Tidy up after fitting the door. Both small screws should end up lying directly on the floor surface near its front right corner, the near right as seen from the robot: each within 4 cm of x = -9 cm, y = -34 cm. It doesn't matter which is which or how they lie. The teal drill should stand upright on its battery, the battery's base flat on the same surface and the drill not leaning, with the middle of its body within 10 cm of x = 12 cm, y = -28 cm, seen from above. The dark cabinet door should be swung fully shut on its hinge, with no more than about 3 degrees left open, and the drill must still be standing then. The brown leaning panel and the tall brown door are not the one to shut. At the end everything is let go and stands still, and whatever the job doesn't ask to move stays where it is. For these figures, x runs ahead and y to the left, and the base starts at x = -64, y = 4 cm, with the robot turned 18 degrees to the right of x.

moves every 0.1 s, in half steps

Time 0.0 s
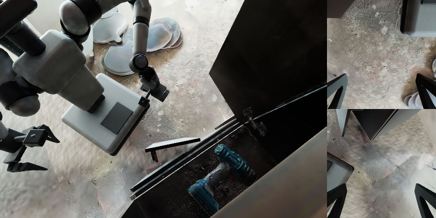C572 R413639250547584472499468405089e316612279 L493701330502600501415501552089e475612404

L502482499 B500500501
L501464497
L506426494
L505398492
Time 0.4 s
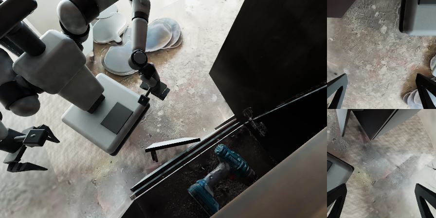C572 R413639250547584472499468405089e316612279 L493691330501600501415501552089e473607405

L509378492e464418506
L507372493e457416503
L514372492
L516380492
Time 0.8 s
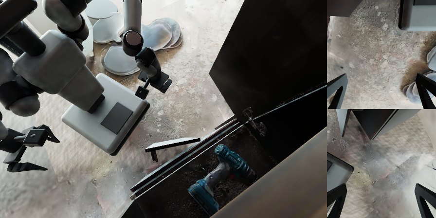C572 R413639250547584472499468405089e316612279 L495667328502600501415501553089e466594406

L507416496
L506444499
L500474500e483478496
L498492501e486484497
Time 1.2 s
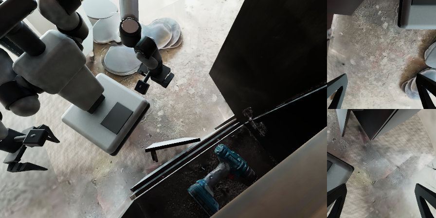C572 R413639250547584472499468405089e316612279 L496657328502600501414501552089e463589406

L501496497
L499496494
hold
hold
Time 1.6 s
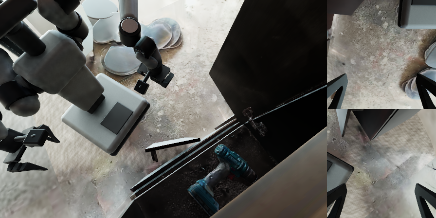C572 R413639250547584472499468405089e316612280 L495657328502600501415501552089e462588406

hold
B503501495
B506501489
B510502484
B511502483
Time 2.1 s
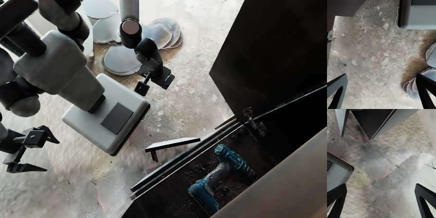C572 R413639249546584471497468405089e317612280 L496657326502600501416501554089e464588404

B512503482
B512503482
B512504482
B512504482
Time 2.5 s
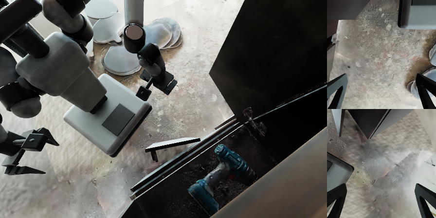C572 R412639247545584469494468405089e317612282 L499657321502600501418501557089e470588400

B512503481
B512503481
B512503481
B512503482
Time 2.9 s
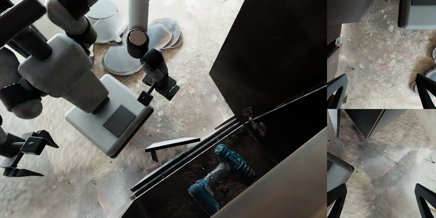C572 R412639246544584467490468406089e318612284 L501657315502600501420501560089e475588396

B512503482
B512503482
B512504481
B512504481
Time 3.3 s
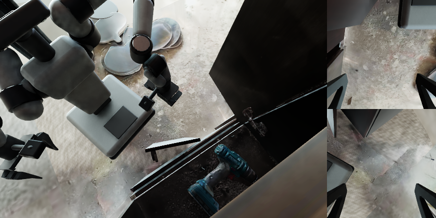C572 R411639244543584466487468406089e320612285 L503657310502600501422501563089e480588392

B512504481
B512503482
B512503482
B512503482
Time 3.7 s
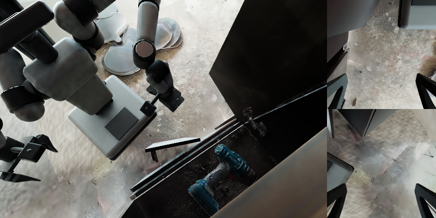C572 R411639242541584464483468407089e321612287 L505657305502600501425501566089e485588387

B512503481
B512503481
B512503482
B512504482
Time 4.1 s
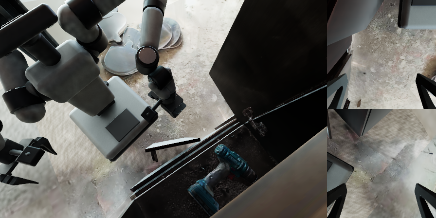C572 R410639240540584463479468407089e322612289 L507657299502600501427501569089e490588383

B512504482
B512503482
B512503481
B512503481
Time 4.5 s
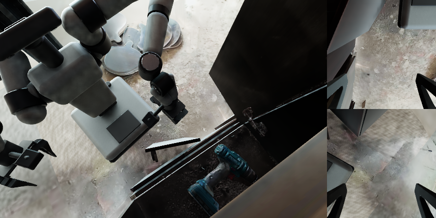C572 R410639239539584461476468408089e323612290 L508657295502600500430501571089e495588378

B512503481
B512503482
B512503482
B512502482
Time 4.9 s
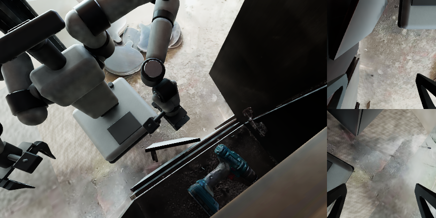C572 R409639237537584460472468409089e325612292 L510657289502600500433501574089e500588373

B512502482
B512502482
B512502481
B512502481
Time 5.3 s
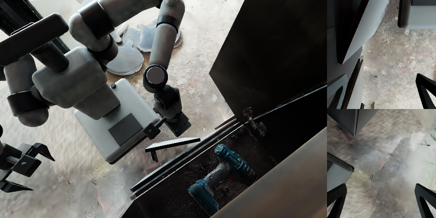C572 R408639235535584458469468410089e326612294 L511657283502600500436501576089e504588368

B512502481
B512501482
B512501482
B513501482
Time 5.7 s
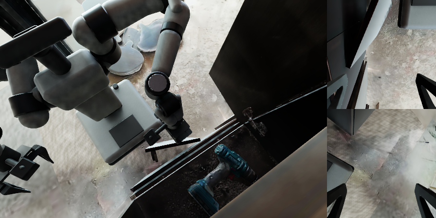C572 R407639234534584457466468412089e327612295 L512657278502600500439501579089e508588363

B509501487
B506501493
hold
hold
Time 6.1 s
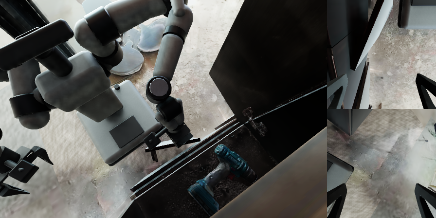C572 R407639233533584456464468412089e328612296 L513657275502600500440501580089e510588360

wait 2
L508490493
L516480489499500502500
L531458476498498503500
L538444469498498506500
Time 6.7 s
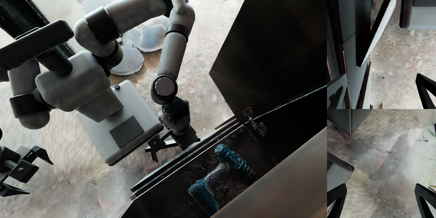C572 R407639233533584456464468412089e328612296 L517651271501600499439501579089e511587358

L555432453496498505500e503486470
L562432447497498508500e505488459
L572442437495498506500
L574458431495498506500
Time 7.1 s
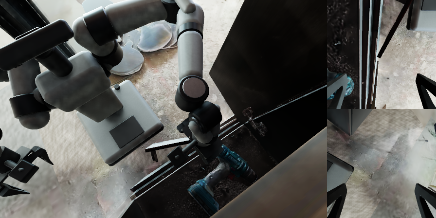C572 R407639233533584456464468412089e328612296 L531636260497600494438502578089e512586350

L582482427497498508500
L588500426498498509500
L579508434498500509500e513520412
L564508441500500507500e502512417
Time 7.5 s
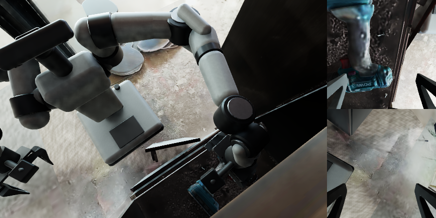C572 R407639233533584456464468412089e328612296 L549635246491599491436501577089e517590334

L542504457
L523496465499502502500
L512504484
L507512498e496498489
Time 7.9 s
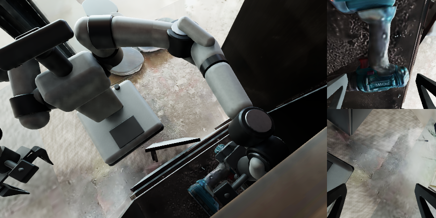C572 R407639233533584456464468412089e328612296 L554633240490599490436501577089e516591326

L504512505e495496496
L499506502
L500498497
L498500499
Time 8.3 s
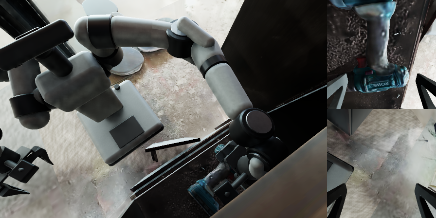C572 R407639233533584456464468412089e328612296 L554634241489599491436500577089e516591326

hold
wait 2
L500512497498500503500
L498524493496500505500
L496548489493502510485
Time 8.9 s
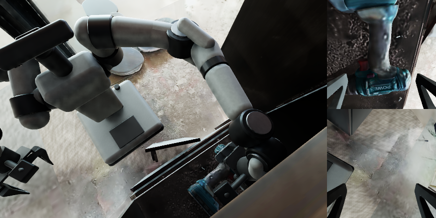C572 R407639233533584456464468412089e328612296 L554636239488599488436501577085e517592326

L494570488491504516485
L493576490492502514485e510524497
L494572491494500511494e505518496
L495558494498500506493
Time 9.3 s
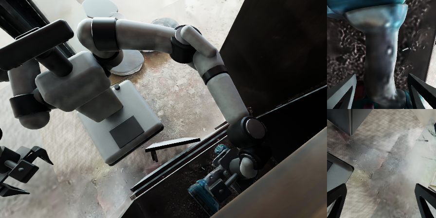C572 R407639233533584456464468412089e328612296 L553650237479596484437500578066e519597325

L492546491
L489538494
L490534497
L491518498502500501460
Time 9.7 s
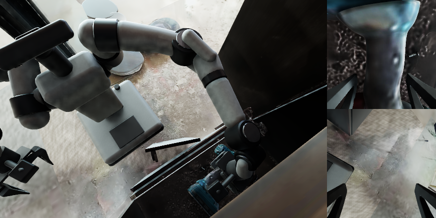C572 R407639233533584456464468412089e328612296 L552655236479596483437501578056e519599325

L496510499500500500460
L494506501500500500460
L499506502500500500465
L498506499500500500465
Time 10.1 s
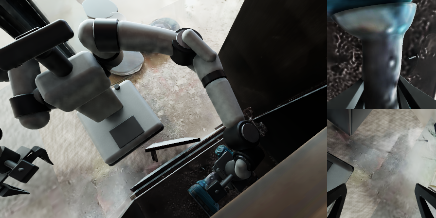C572 R407639233533584456464468412089e328612296 L552656236479596483438501578036e519599325

L497506500502500501465
L499506502
L499504502
L499504502
L500504500
L497504500
L498504499
L500504500
L498504499
L496504499
L497504500
L500504500
hold
L498504499
L497494500
L497482500501502498490
L500458500502504497490
L502434501504504495490
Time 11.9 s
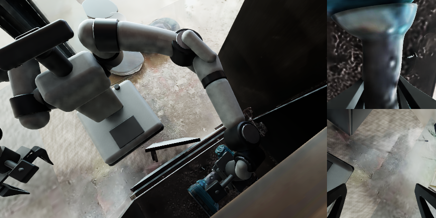C572 R407639233533584456464468412089e328612295 L551655237478597486438498579036e519598324

L503408502504508491490
L511382496502510484490
L517366488499516474490
L519360482497520470490e460436480
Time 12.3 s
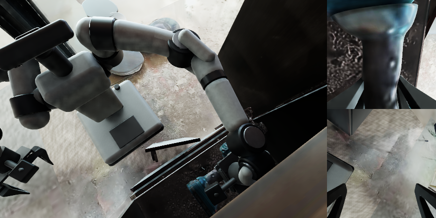C572 R407639233533584456464468412089e328612295 L552645238484599498446493584036e516594320

L516376485502526464490e455438477
L517390488505530459490
L514398488509532457490
L514400488508532459490
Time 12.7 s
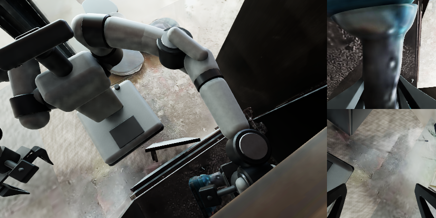C572 R407639233533584456464468412089e328612295 L554635237507599510465493593036e510587315

L517402488505532456490
L521402488503532455490
L524410485500532453490
L520418483499532452490e459454512
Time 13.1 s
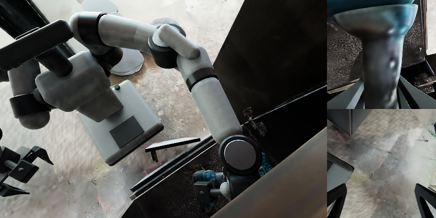C572 R407639233533584456464468412089e328612296 L558628235536592514486491599036e506583313

L520424480493532452490e460452517
L520418477490532453490
L524410475488532449490
L528416483490530450490
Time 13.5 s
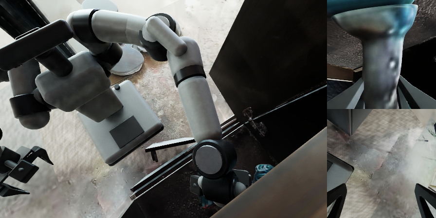C572 R407639233533584456464468412089e328612296 L559625230561579502509491599036e502579316

L531424485487530450490
L530424483484528451490
L532424477479528452490
L533422472474528451490
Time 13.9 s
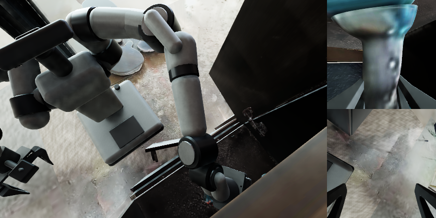C572 R407639233533584456464468412089e328612296 L563626226578560482530489595036e502577320

L533426472471528451490
L531428471471530451490
L530430473471528456490
L528436473471524459490
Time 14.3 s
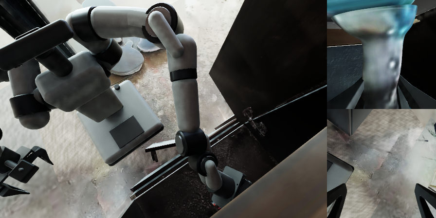C572 R407639233533584456464468412089e328612296 L567628220584536459548489587036e503579323

L524444481475518466490
L519450484479514472490
L513460490483508480490
L508474493487504488490
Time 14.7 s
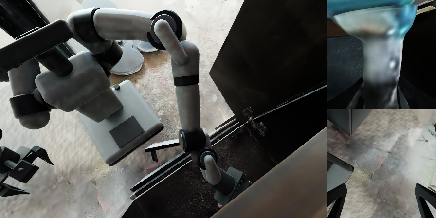C572 R407639233533584456464468412089e328612296 L569630218583523450554490584036e506582323

L505484496490502493490
L504494498494500495490
L503500500496500495490
L501502498
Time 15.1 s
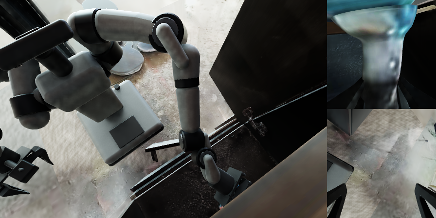C572 R407639233533584456464468412089e328612296 L570630218584519449554492584036e507584322

L501502498
L501502498
hold
hold
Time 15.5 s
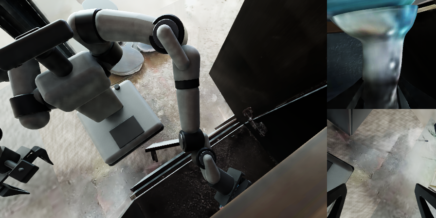C572 R407639233533584456464468412089e328612295 L570630218584517448553493584036e507584321

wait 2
L500500500501500498535
L500500500501500498535
L500498500501502498531
L505490504498500499511
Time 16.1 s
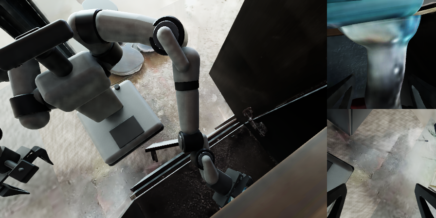C572 R407639233533584456464468412089e328612295 L569632217583518448554492584069e507585321

L505490504
L503492502
L503494502
L500496500
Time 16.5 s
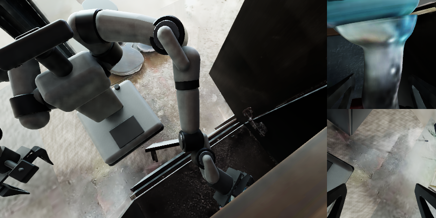C572 R407639233533584456464468412089e328612295 L570632218584518448554492584069e507585322

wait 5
L491498506
L482498511
L465498524
L456498532502498501500
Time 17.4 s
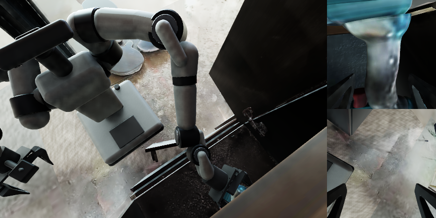C572 R407639233533584456464468412089e328612296 L565631221583518448554491584069e506582325

L456500542500492510500
L462500551498484519500
L480514560501476533492
L497522560501470543492
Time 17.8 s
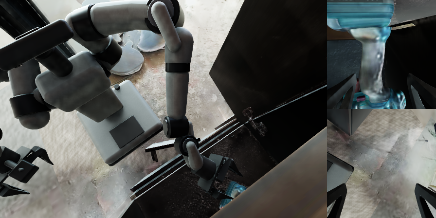C572 R407639233533584456464468412089e328612296 L559633230585532458545500589064e504579332

L512528561500464550487
L516536562501460556493
L521540563503460560489
L525546566504460558493
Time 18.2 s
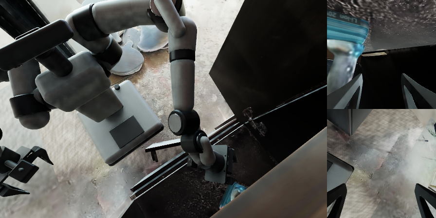C572 R407639233533584456464468412089e328612296 L561637241574563479518512598048e506579337

L527544570504458558488
L523546567503458560492
L522544564503460560489
L519546564505460561493
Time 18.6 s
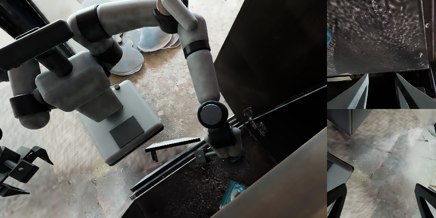C572 R407639233533584456464468412089e328612296 L566644254546589497484511598033e509582339

L518544563504464555491
L516544562501468548495
L514540555503476537494
L513534550502484527500
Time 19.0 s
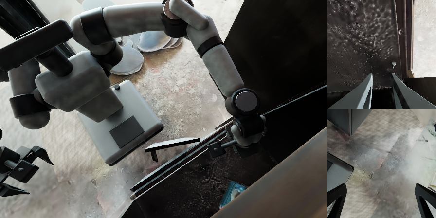C572 R407639233533584456464468412089e328612296 L570651265518598505463502593023e512586339

L506522532501492516500
L503516522500496507500
L500510510
L496508502
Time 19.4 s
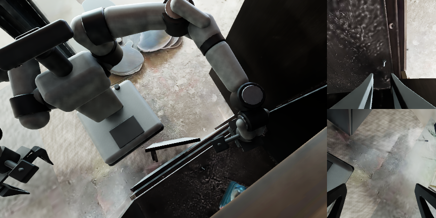C572 R407639233533584456464468412089e328612296 L572652269515599505460501592022e513587341

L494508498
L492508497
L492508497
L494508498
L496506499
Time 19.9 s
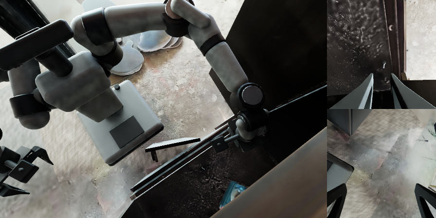C572 R407639233533584456464468412089e328612296 L571653269514599505460501592022e513587341

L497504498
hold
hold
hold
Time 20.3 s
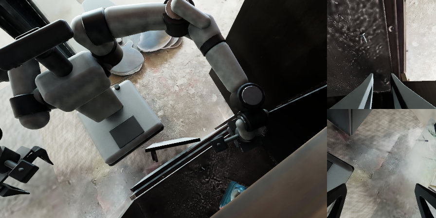C572 R407639233533584456464468412089e328612296 L571653269513599505460501592022e513587341

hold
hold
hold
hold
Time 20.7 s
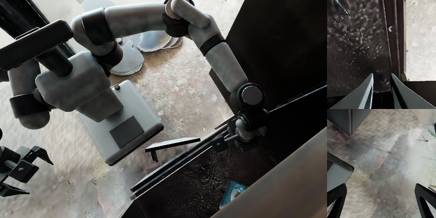C572 R407639233533584456464468412089e328612296 L571653269513599505460501592022e513587341

hold
L493498492499492502500
L488498486498484503500
L477494470495468506500
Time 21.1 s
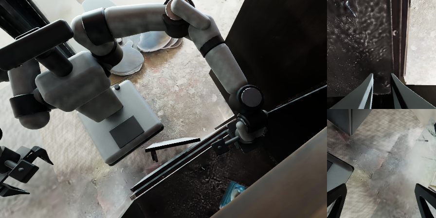C572 R407639233533584456464468412089e328612296 L570653267511599504452501588022e513587339

L463494460496458509500
L451492446493454510500
L447494438493452510500
L453498443494462508500
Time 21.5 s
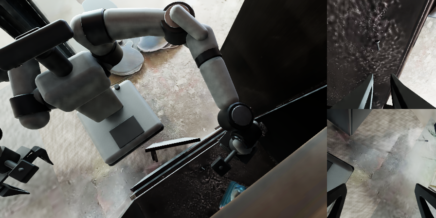C572 R407639233533584456464468412089e328612296 L561653258502600502426500567022e513587333

L461500449495474504500
L477500468497486500500
L486504479
L496500489
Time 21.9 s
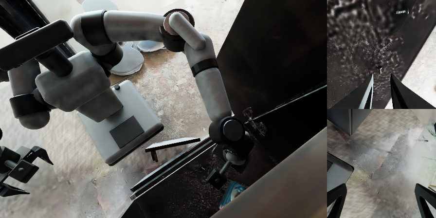C572 R407639233533584456464468412089e328612296 L556654252500600501421500561022e512587328

L499496494
L501494498
L501496498
L501496498
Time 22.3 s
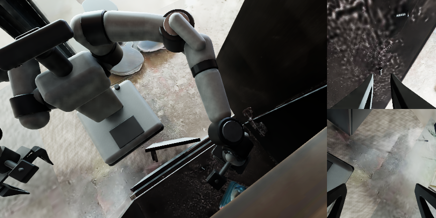C572 R407639233533584456464468412089e328612296 L556654251500600501421500561022e512587328

hold
hold
hold
L500508500
L503516500
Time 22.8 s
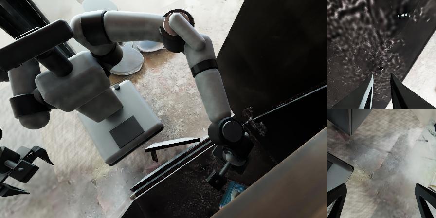C572 R407639233533584456464468412089e328612296 L556654251501600500420501560022e512587328

L503520502
L503526502
L502522504
L500518503
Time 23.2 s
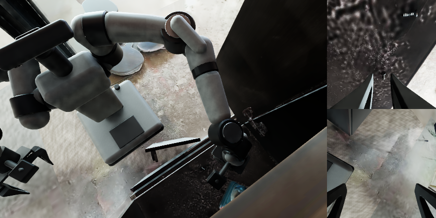C572 R407639233533584456464468412089e328612296 L557657251501600500420501560022e513588327

L500514503
L500514503
L499514502
L499514502
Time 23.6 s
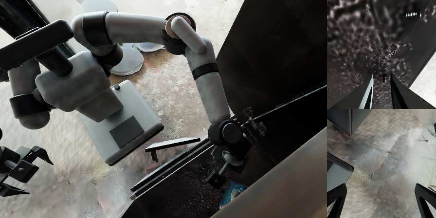C572 R407639233533584456464468412089e328612296 L557658251501600500420501560022e513589327

L498512503500500503478
L498508503500500503478
L499506504500500500492
L499506504
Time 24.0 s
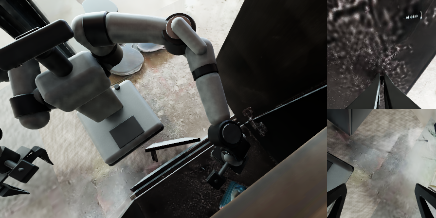C572 R407639233533584456464468412089e328612296 L557659251501600499420501560005e513589327

L498506503
L499506504
L500506503
L500506503
L499504502
L499504502
L500504503
L500504503
L499504502
L499504502
L499504502
L499504502
L499504502
L499504502
L500504503
L497496500
L494490498498500503496
L481478486492500507496
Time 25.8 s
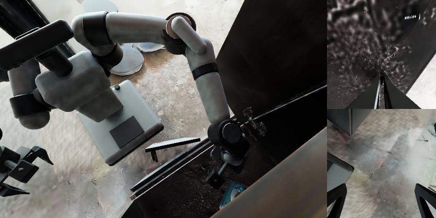C572 R407639233533584456464468412089e328612296 L556659251500600498420501560005e513589328

L468468473488500509496
L448462449482500511496
L436456432476500512496
L421464419472500514496
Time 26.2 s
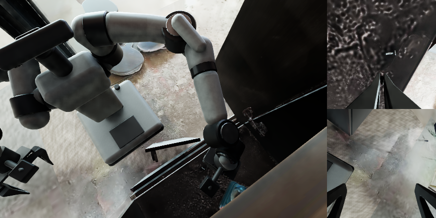C572 R407639233533584456464468412089e328612296 L545655243489599487419499559005e514589328

L410476410470500517496
L403482406470500517496
L405484410470498517496
L405482410470498517496e517534478
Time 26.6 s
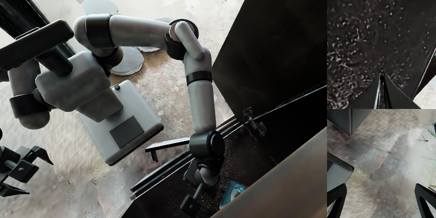C572 R407639233533584456464468412089e328612296 L526654225476592467418499557005e516593324

L408484412470500517496e518540473
L419494425475500514496
L429502435482500511496
L447498448485500506496
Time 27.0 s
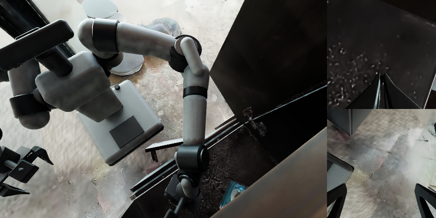C572 R407639233533584456464468412089e328612296 L510656212468583455418499557005e518600319

L460498460488500503496
L478496473492500501496
L490492480
L495492486496502499514
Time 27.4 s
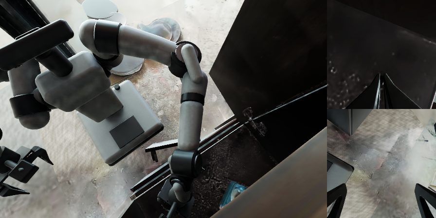C572 R407639233533584456464468412089e328612296 L506657209467582453418499557006e518602317

L500490490496500499512
L503490492497500498509
L504484491
L504482491
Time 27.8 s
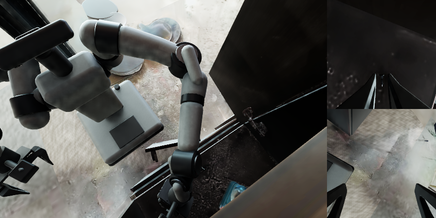C572 R407639233533584456464468412089e328612296 L506658209466582453418498556016e518603317

L503482490
L500486493
L502490494
L504492495
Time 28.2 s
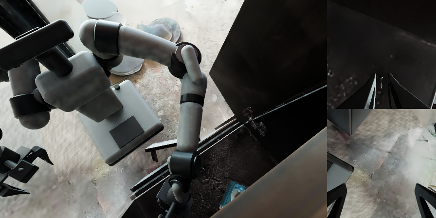C572 R407639233533584456464468412089e328612296 L505658209466581453418499557016e518603316

L502494497
L504496498
hold
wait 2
L504492501
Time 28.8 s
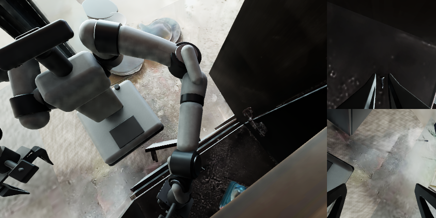C572 R407639233533584456464468412089e328612296 L505657208466581452418500557016e518603316

L506486502
L513478510501510496500
L520478520503516492500
L535480531504528485500
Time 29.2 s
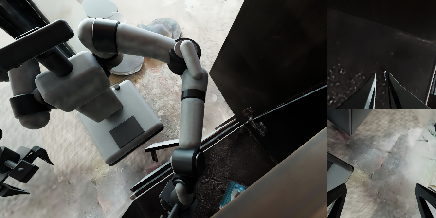C572 R407639233533584456464468412089e328612296 L507652210465583455424503565016e517599318

L537488537507540480500
L547496545509550474500
L547500547509556472500
L547506550509558472500
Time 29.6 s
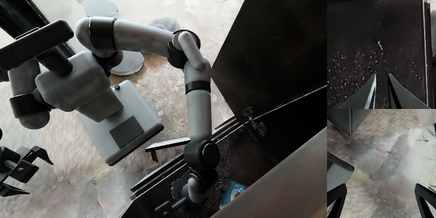C572 R407639233533584456464468412089e328612296 L516650218468590472455512589016e517596321

L547508550509558472500
L547508550510558470505
L549508549510558470500
L548504546509558472500
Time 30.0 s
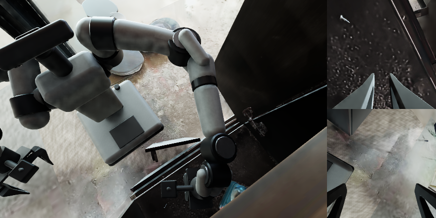C572 R407639233533584456464468412089e328612296 L525650227481598489501512599019e517596322

L547508547510558473500
L547514547510552477500
L547514545508546479500
L542518541506532485500e496492502
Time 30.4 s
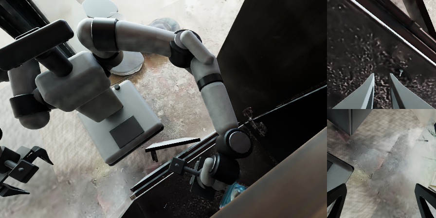C572 R407639233533584456464468412089e328612296 L534651236496600498538503592020e518597322

L535518536506522489500e493488502
L524512525502512494500
L513504512
L508506509
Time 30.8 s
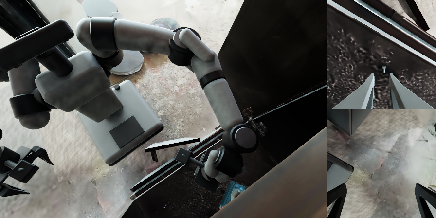C572 R407639233533584456464468412089e328612296 L539653240500600500545500589020e517596323

L504506505e494492498
L499504502e494492495
hold
L491500496
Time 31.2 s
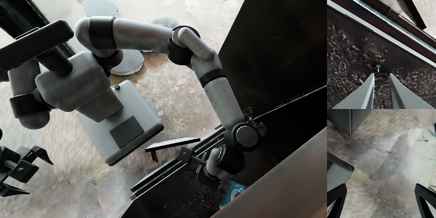C572 R407639233533584456464468412089e328612296 L540654242501600500544499590020e517595323

L492502497
L494502498
L496502499
hold
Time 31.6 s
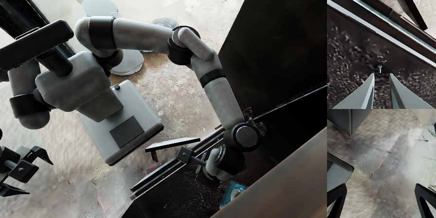C572 R407639233533584456464468412089e328612296 L540654241500600500545500590020e517595323

hold
L498510499
L500518497
L501524498
L502528501
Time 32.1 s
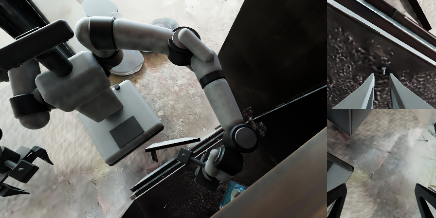C572 R407639233533584456464468412089e328612296 L539654240499600498545502589020e517595323

L503526502e493496490
L503520502e490492490
L506508499
L500500500500500500500 B500500500
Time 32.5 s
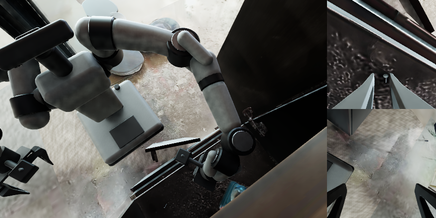C572 R407639233533584456464468412089e328612296 L538658240499600499545501589020e516595321

L500500500 B500500500
hold
hold
hold
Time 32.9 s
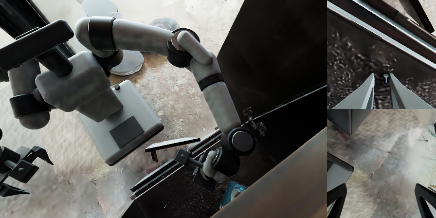C572 R407639233533584456464468412089e328612296 L538658240499600499545501589020e516595321

hold
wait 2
L504502505500500497500
L508502509
L507502508
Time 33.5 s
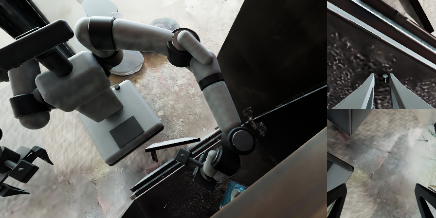C572 R407639233533584456464468412089e328612296 L539658240499600499545501589020e516595322

L507506508
L505508504
L502508504e492490497
L500510503e491490496
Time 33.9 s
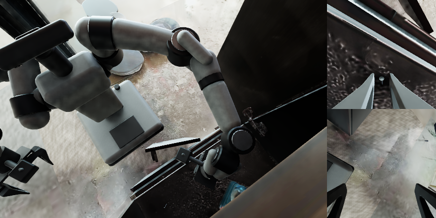C572 R407639233533584456464468412089e328612296 L539659241499600499545501589020e516595322

L502506501
L500506500
L502508501
L502506501
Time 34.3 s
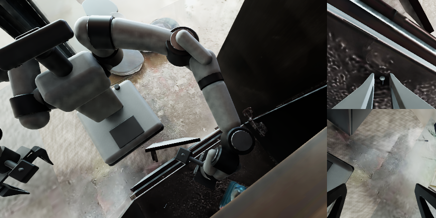C572 R407639233533584456464468412089e328612296 L539659241499600499545501589020e516594322

L502506501
L502506501
L502506501
L502506504
L502506504
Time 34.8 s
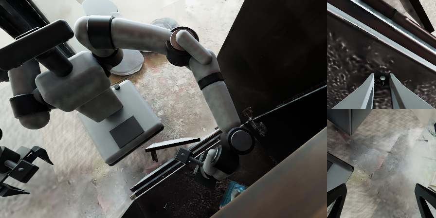C572 R407639233533584456464468412089e328612296 L539659241500600499545502589020e516594322

L502504504
L502506504
L502506504
L502506504
L502504504
L500504503
L500506503
L502504504501500498480
L502504504501500498480
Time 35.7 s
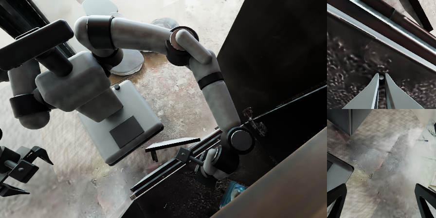C572 R407639233533584456464468412089e328612296 L540659241500600499545501589007e516594322

L499500502500498500492
hold
hold
hold
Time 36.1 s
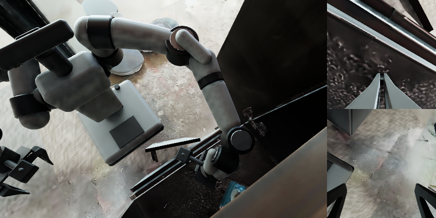C572 R407639233533584456464468412089e328612296 L540659241501600499545501589005e515594322

hold
hold
hold
hold
L496492499502500501496
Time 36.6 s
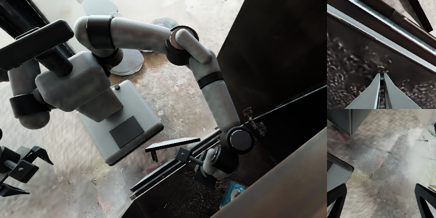C572 R407639233533584456464468412089e328612296 L539659241501600499545500589005e515594322

L495484496502500504496
L488474489501494508496
L481466478499486512496
L473464470495472516496
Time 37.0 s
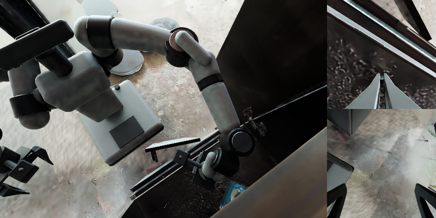C572 R407639233533584456464468412089e328612296 L536657240493600502539501592005e515594321

L469464465493462520496
L463472463492452521496e483476502
L455484464492448524496e485476506
L455482459490446523496
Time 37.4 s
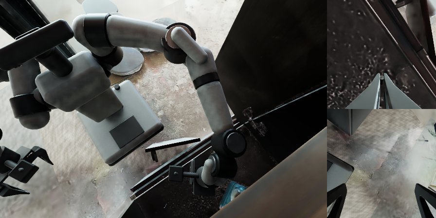C572 R407639233533584456464468412089e328612296 L528655233478597493503508600005e513591321

L454478458490446523496
L459482462490444523496
L460482463490444523496
L459482462490444523496
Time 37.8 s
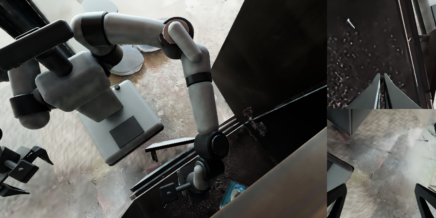C572 R407639233533584456464468412089e328612296 L518654226467592477462509592005e512588323

L457482461490444523496
L459484462490446523496
L460486463490446523496
L462492464493454520496
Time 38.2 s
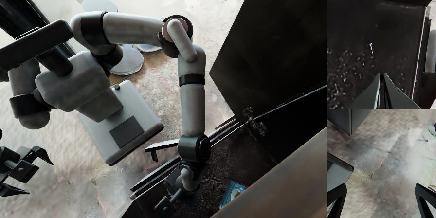C572 R407639233533584456464468412089e328612296 L510654219466585460429505570005e512588323

L462496464492462517496
L470506470494476511496e511520488
L470512477497486508496e511522486
L483510482498492503496
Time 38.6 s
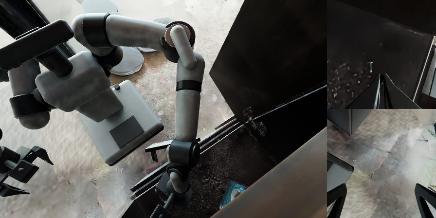C572 R407639233533584456464468412089e328612296 L504656215468582452418501557005e513590321

L487504488
L494496491497500500514
L498492493499500502512
L500490493499500502509
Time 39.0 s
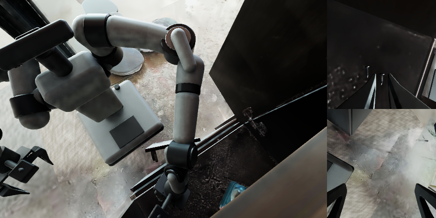C572 R407639233533584456464468412089e328612296 L503657214468582452418501557015e513591320

L500490493
L500490493
L503490492
L504492495
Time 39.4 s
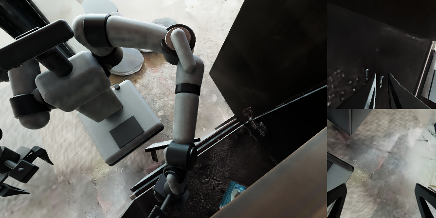C572 R407639233533584456464468412089e328612296 L502657214467581452418501558016e513591320

L504496498
hold
L501496498
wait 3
L500492503
L502486507
L507478528499498502500
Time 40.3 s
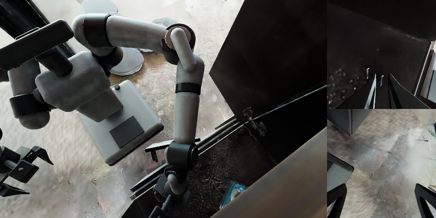C572 R407639233533584456464468412089e328612296 L503655214466581452418500557016e513590322

L511470546497496500500
L517470575496492502500
L518476596498490503500
L528482616495486504500
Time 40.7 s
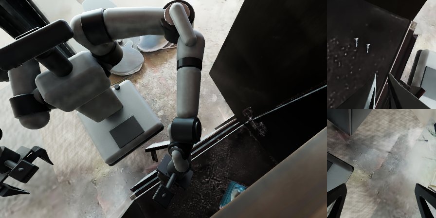C572 R407639233533584456464468412089e328612296 L505650230467580450415498553016e512586338

L530482624492486504500
L529486631494484505494
L529484631495484506494
L525484631492484507500
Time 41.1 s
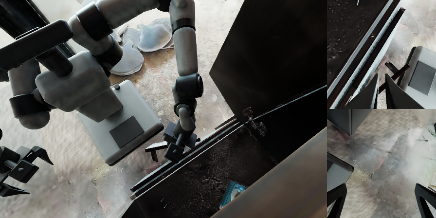C572 R407639233533584456464468412089e328612296 L510648253468577445411495545009e505584361

L528486630492484504500
L527486632492486504500
L526484629492486504500
L525484628495486504500
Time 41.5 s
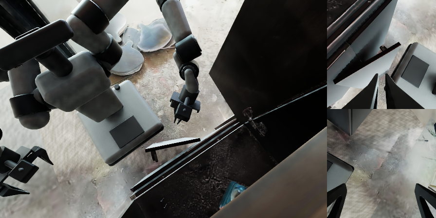C572 R407639233533584456464468412089e328612296 L516646283470573439407491534009e485589387

L523486630495486504500
L523488630492484504500
L527492632492482507500e395540551
L530488627492480507491e406530532
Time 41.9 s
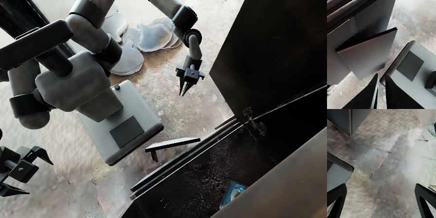C572 R407639233533584456464468412089e328612296 L521643309474569432404488525005e466598400

L535492628494478508491
L542494628493476512500
L549490629492476511500
L549490621493478510500
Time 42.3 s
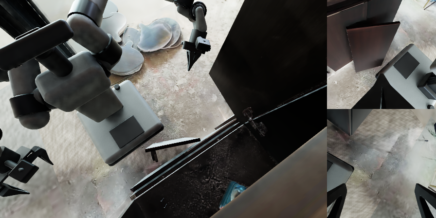C572 R407639233533584456464468412089e328612296 L529640335479563425403479510000e455601402

L550492617494478511500
L564494598495482506500
L572496581496488505500
L585498553e578458476
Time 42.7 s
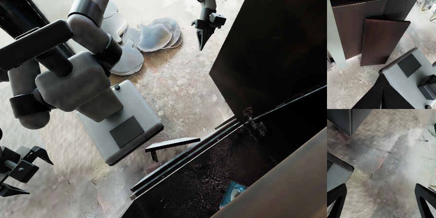C572 R407639233533584456464468412089e328612296 L541638354486559420403475498000e457600402

L595502536500500503500e600452462
L593506509
L584508491
L567504460
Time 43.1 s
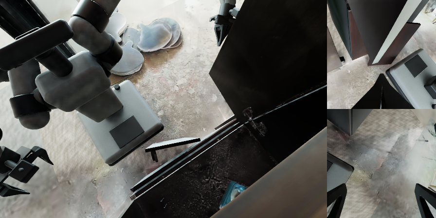C572 R407639233533584456464468412089e328612295 L561638358487558420403474497000e478591393

L553506442
L534508431
L523508432
L513506450
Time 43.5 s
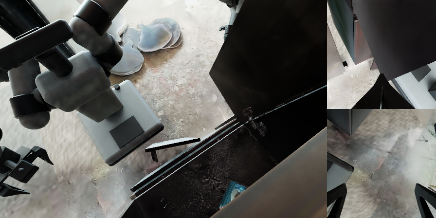C572 R407639233533584456464468412089e328612295 L568638346486559420403474498000e486589388

L506506462
L502504477
L500504490
L499502494
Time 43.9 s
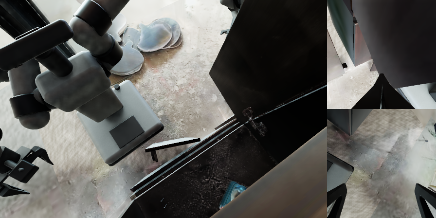C572 R407639233533584456464468412089e328612295 L569639343485559421403474498000e487589387

L499502494
L501502496
L500502497
L500502497
L500502497
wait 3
L494500495
L488500493
L477500490
L472500497
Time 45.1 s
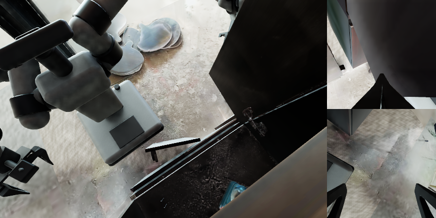C572 R407639233533584456464468412089e328612295 L567639340484558420404473499000e486589388

L461500489500500497500
L452502484498498496500
L438504473498498496500
L427504463496498495500
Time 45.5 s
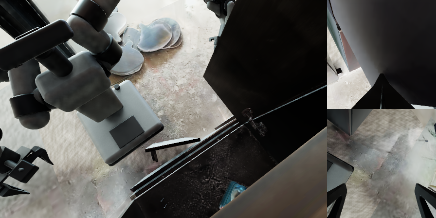C572 R407639233533584456464468412089e328612295 L555638333486557419403476500000e475593395

L427502453495498494500
L430502450495498494500
L436502445496498492500
L441504439495498494500
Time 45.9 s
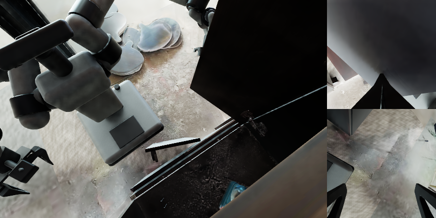C572 R407639233533584456464468412089e328612295 L541638321490555417402481500000e466599400

L449504432495496494500
L452502427492496494500
L457500421493498492500
L464500418495498494500
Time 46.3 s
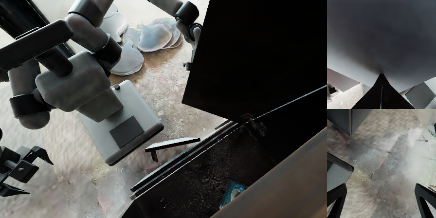C572 R407639233533584456464468412089e328612296 L533639306496552415401486497000e465601401

L473500412495500494500
L477500408495500494500
L488500406494500491500
L492502407496502492500
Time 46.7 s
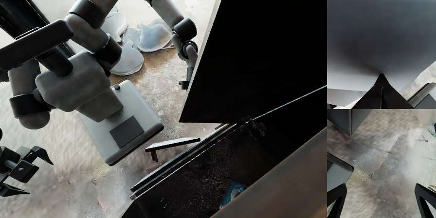C572 R407639233533584456464468412089e328612295 L530637288500548412400492496000e474597396

L499506412498500493500
L505506416496500495500
L511506426496500495500
L519506437499498494500
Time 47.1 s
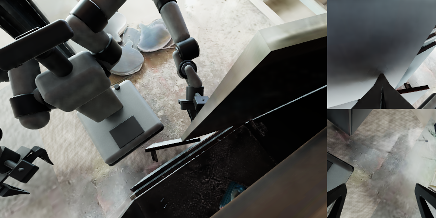C572 R407639233533584456464468412089e328612295 L530638273501546411400496496000e485590388

L523502445499498494500
L523502450496498495500
L520502463
L516502472
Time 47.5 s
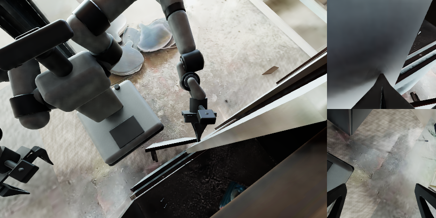C572 R407639233533584456464468412089e328612295 L533638262503545411400499496000e494587379

L517500480498498496500
L516500485
L514500491
L513500492
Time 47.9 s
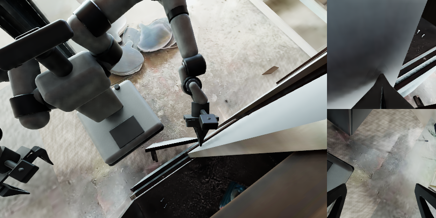C572 R407639233533584456464468412089e328612295 L535638259504544410400500495000e496586376

L512500497
L510498500
L509498502
L509498502
L509498502
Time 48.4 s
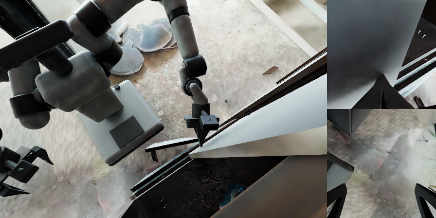C572 R407639233533584456464468412089e328612295 L535638258504544410400500495000e497586376

L509498502
L506498502
L504498501
L504498501
L504498501
L504498501
L504498501
L504498501
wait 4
L499498514
L495498526
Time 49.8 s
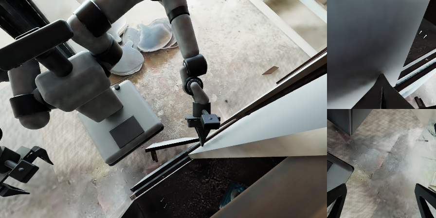C572 R407639233533584456464468412089e328612295 L537638260506543410400500494000e495587377

L483502550500500500520
L465508567503504500520
L462506574503504500540
L467504575502502501540
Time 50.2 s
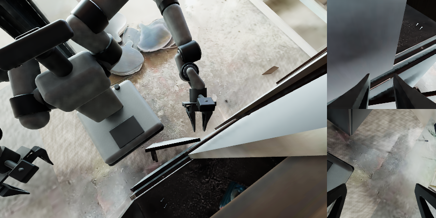C572 R407639233533584456464468412089e328612296 L534638273507543410400501493039e486590387

L470504557502502501540
L476504539502502501540
L480506517503504500528
L480508503503506500513
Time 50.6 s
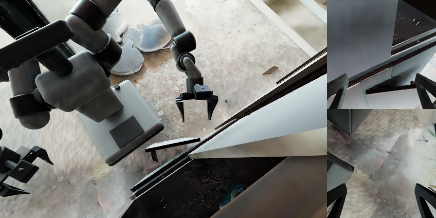C572 R407639233533584456464468412089e328612296 L532637280507543410400501492088e479594393

L482510497
L482508497
L484510498
L484508498
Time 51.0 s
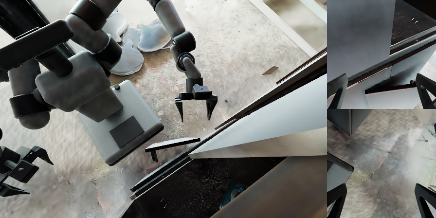C572 R407639233533584456464468412089e328612296 L531638280506543410400501494089e479594393

L487506498
L493504500
L497504500
hold
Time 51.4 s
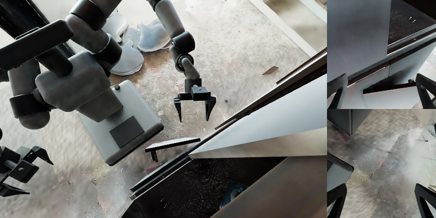C572 R407639233533584456464468412089e328612296 L530638280505544410400501495089e479594393

hold
hold
hold
hold
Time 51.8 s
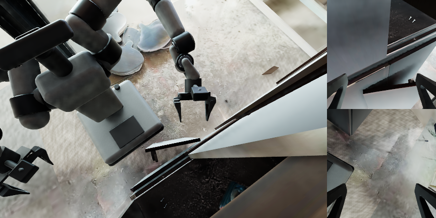C572 R407639233533584456464468412089e328612296 L530638280505544410400501495089e479594393

hold
hold
hold
hold
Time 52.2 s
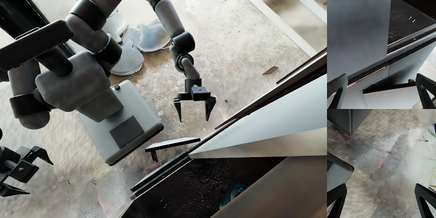C572 R407639233533584456464468412089e328612296 L530638280505544410400501495089e479594393

hold
hold
hold
hold
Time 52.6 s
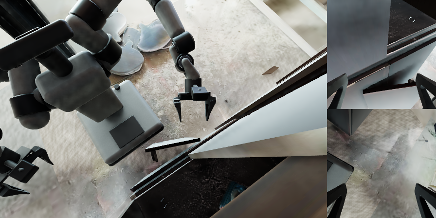C572 R407639233533584456464468412089e328612296 L530638280505544410400501495089e479594393

done
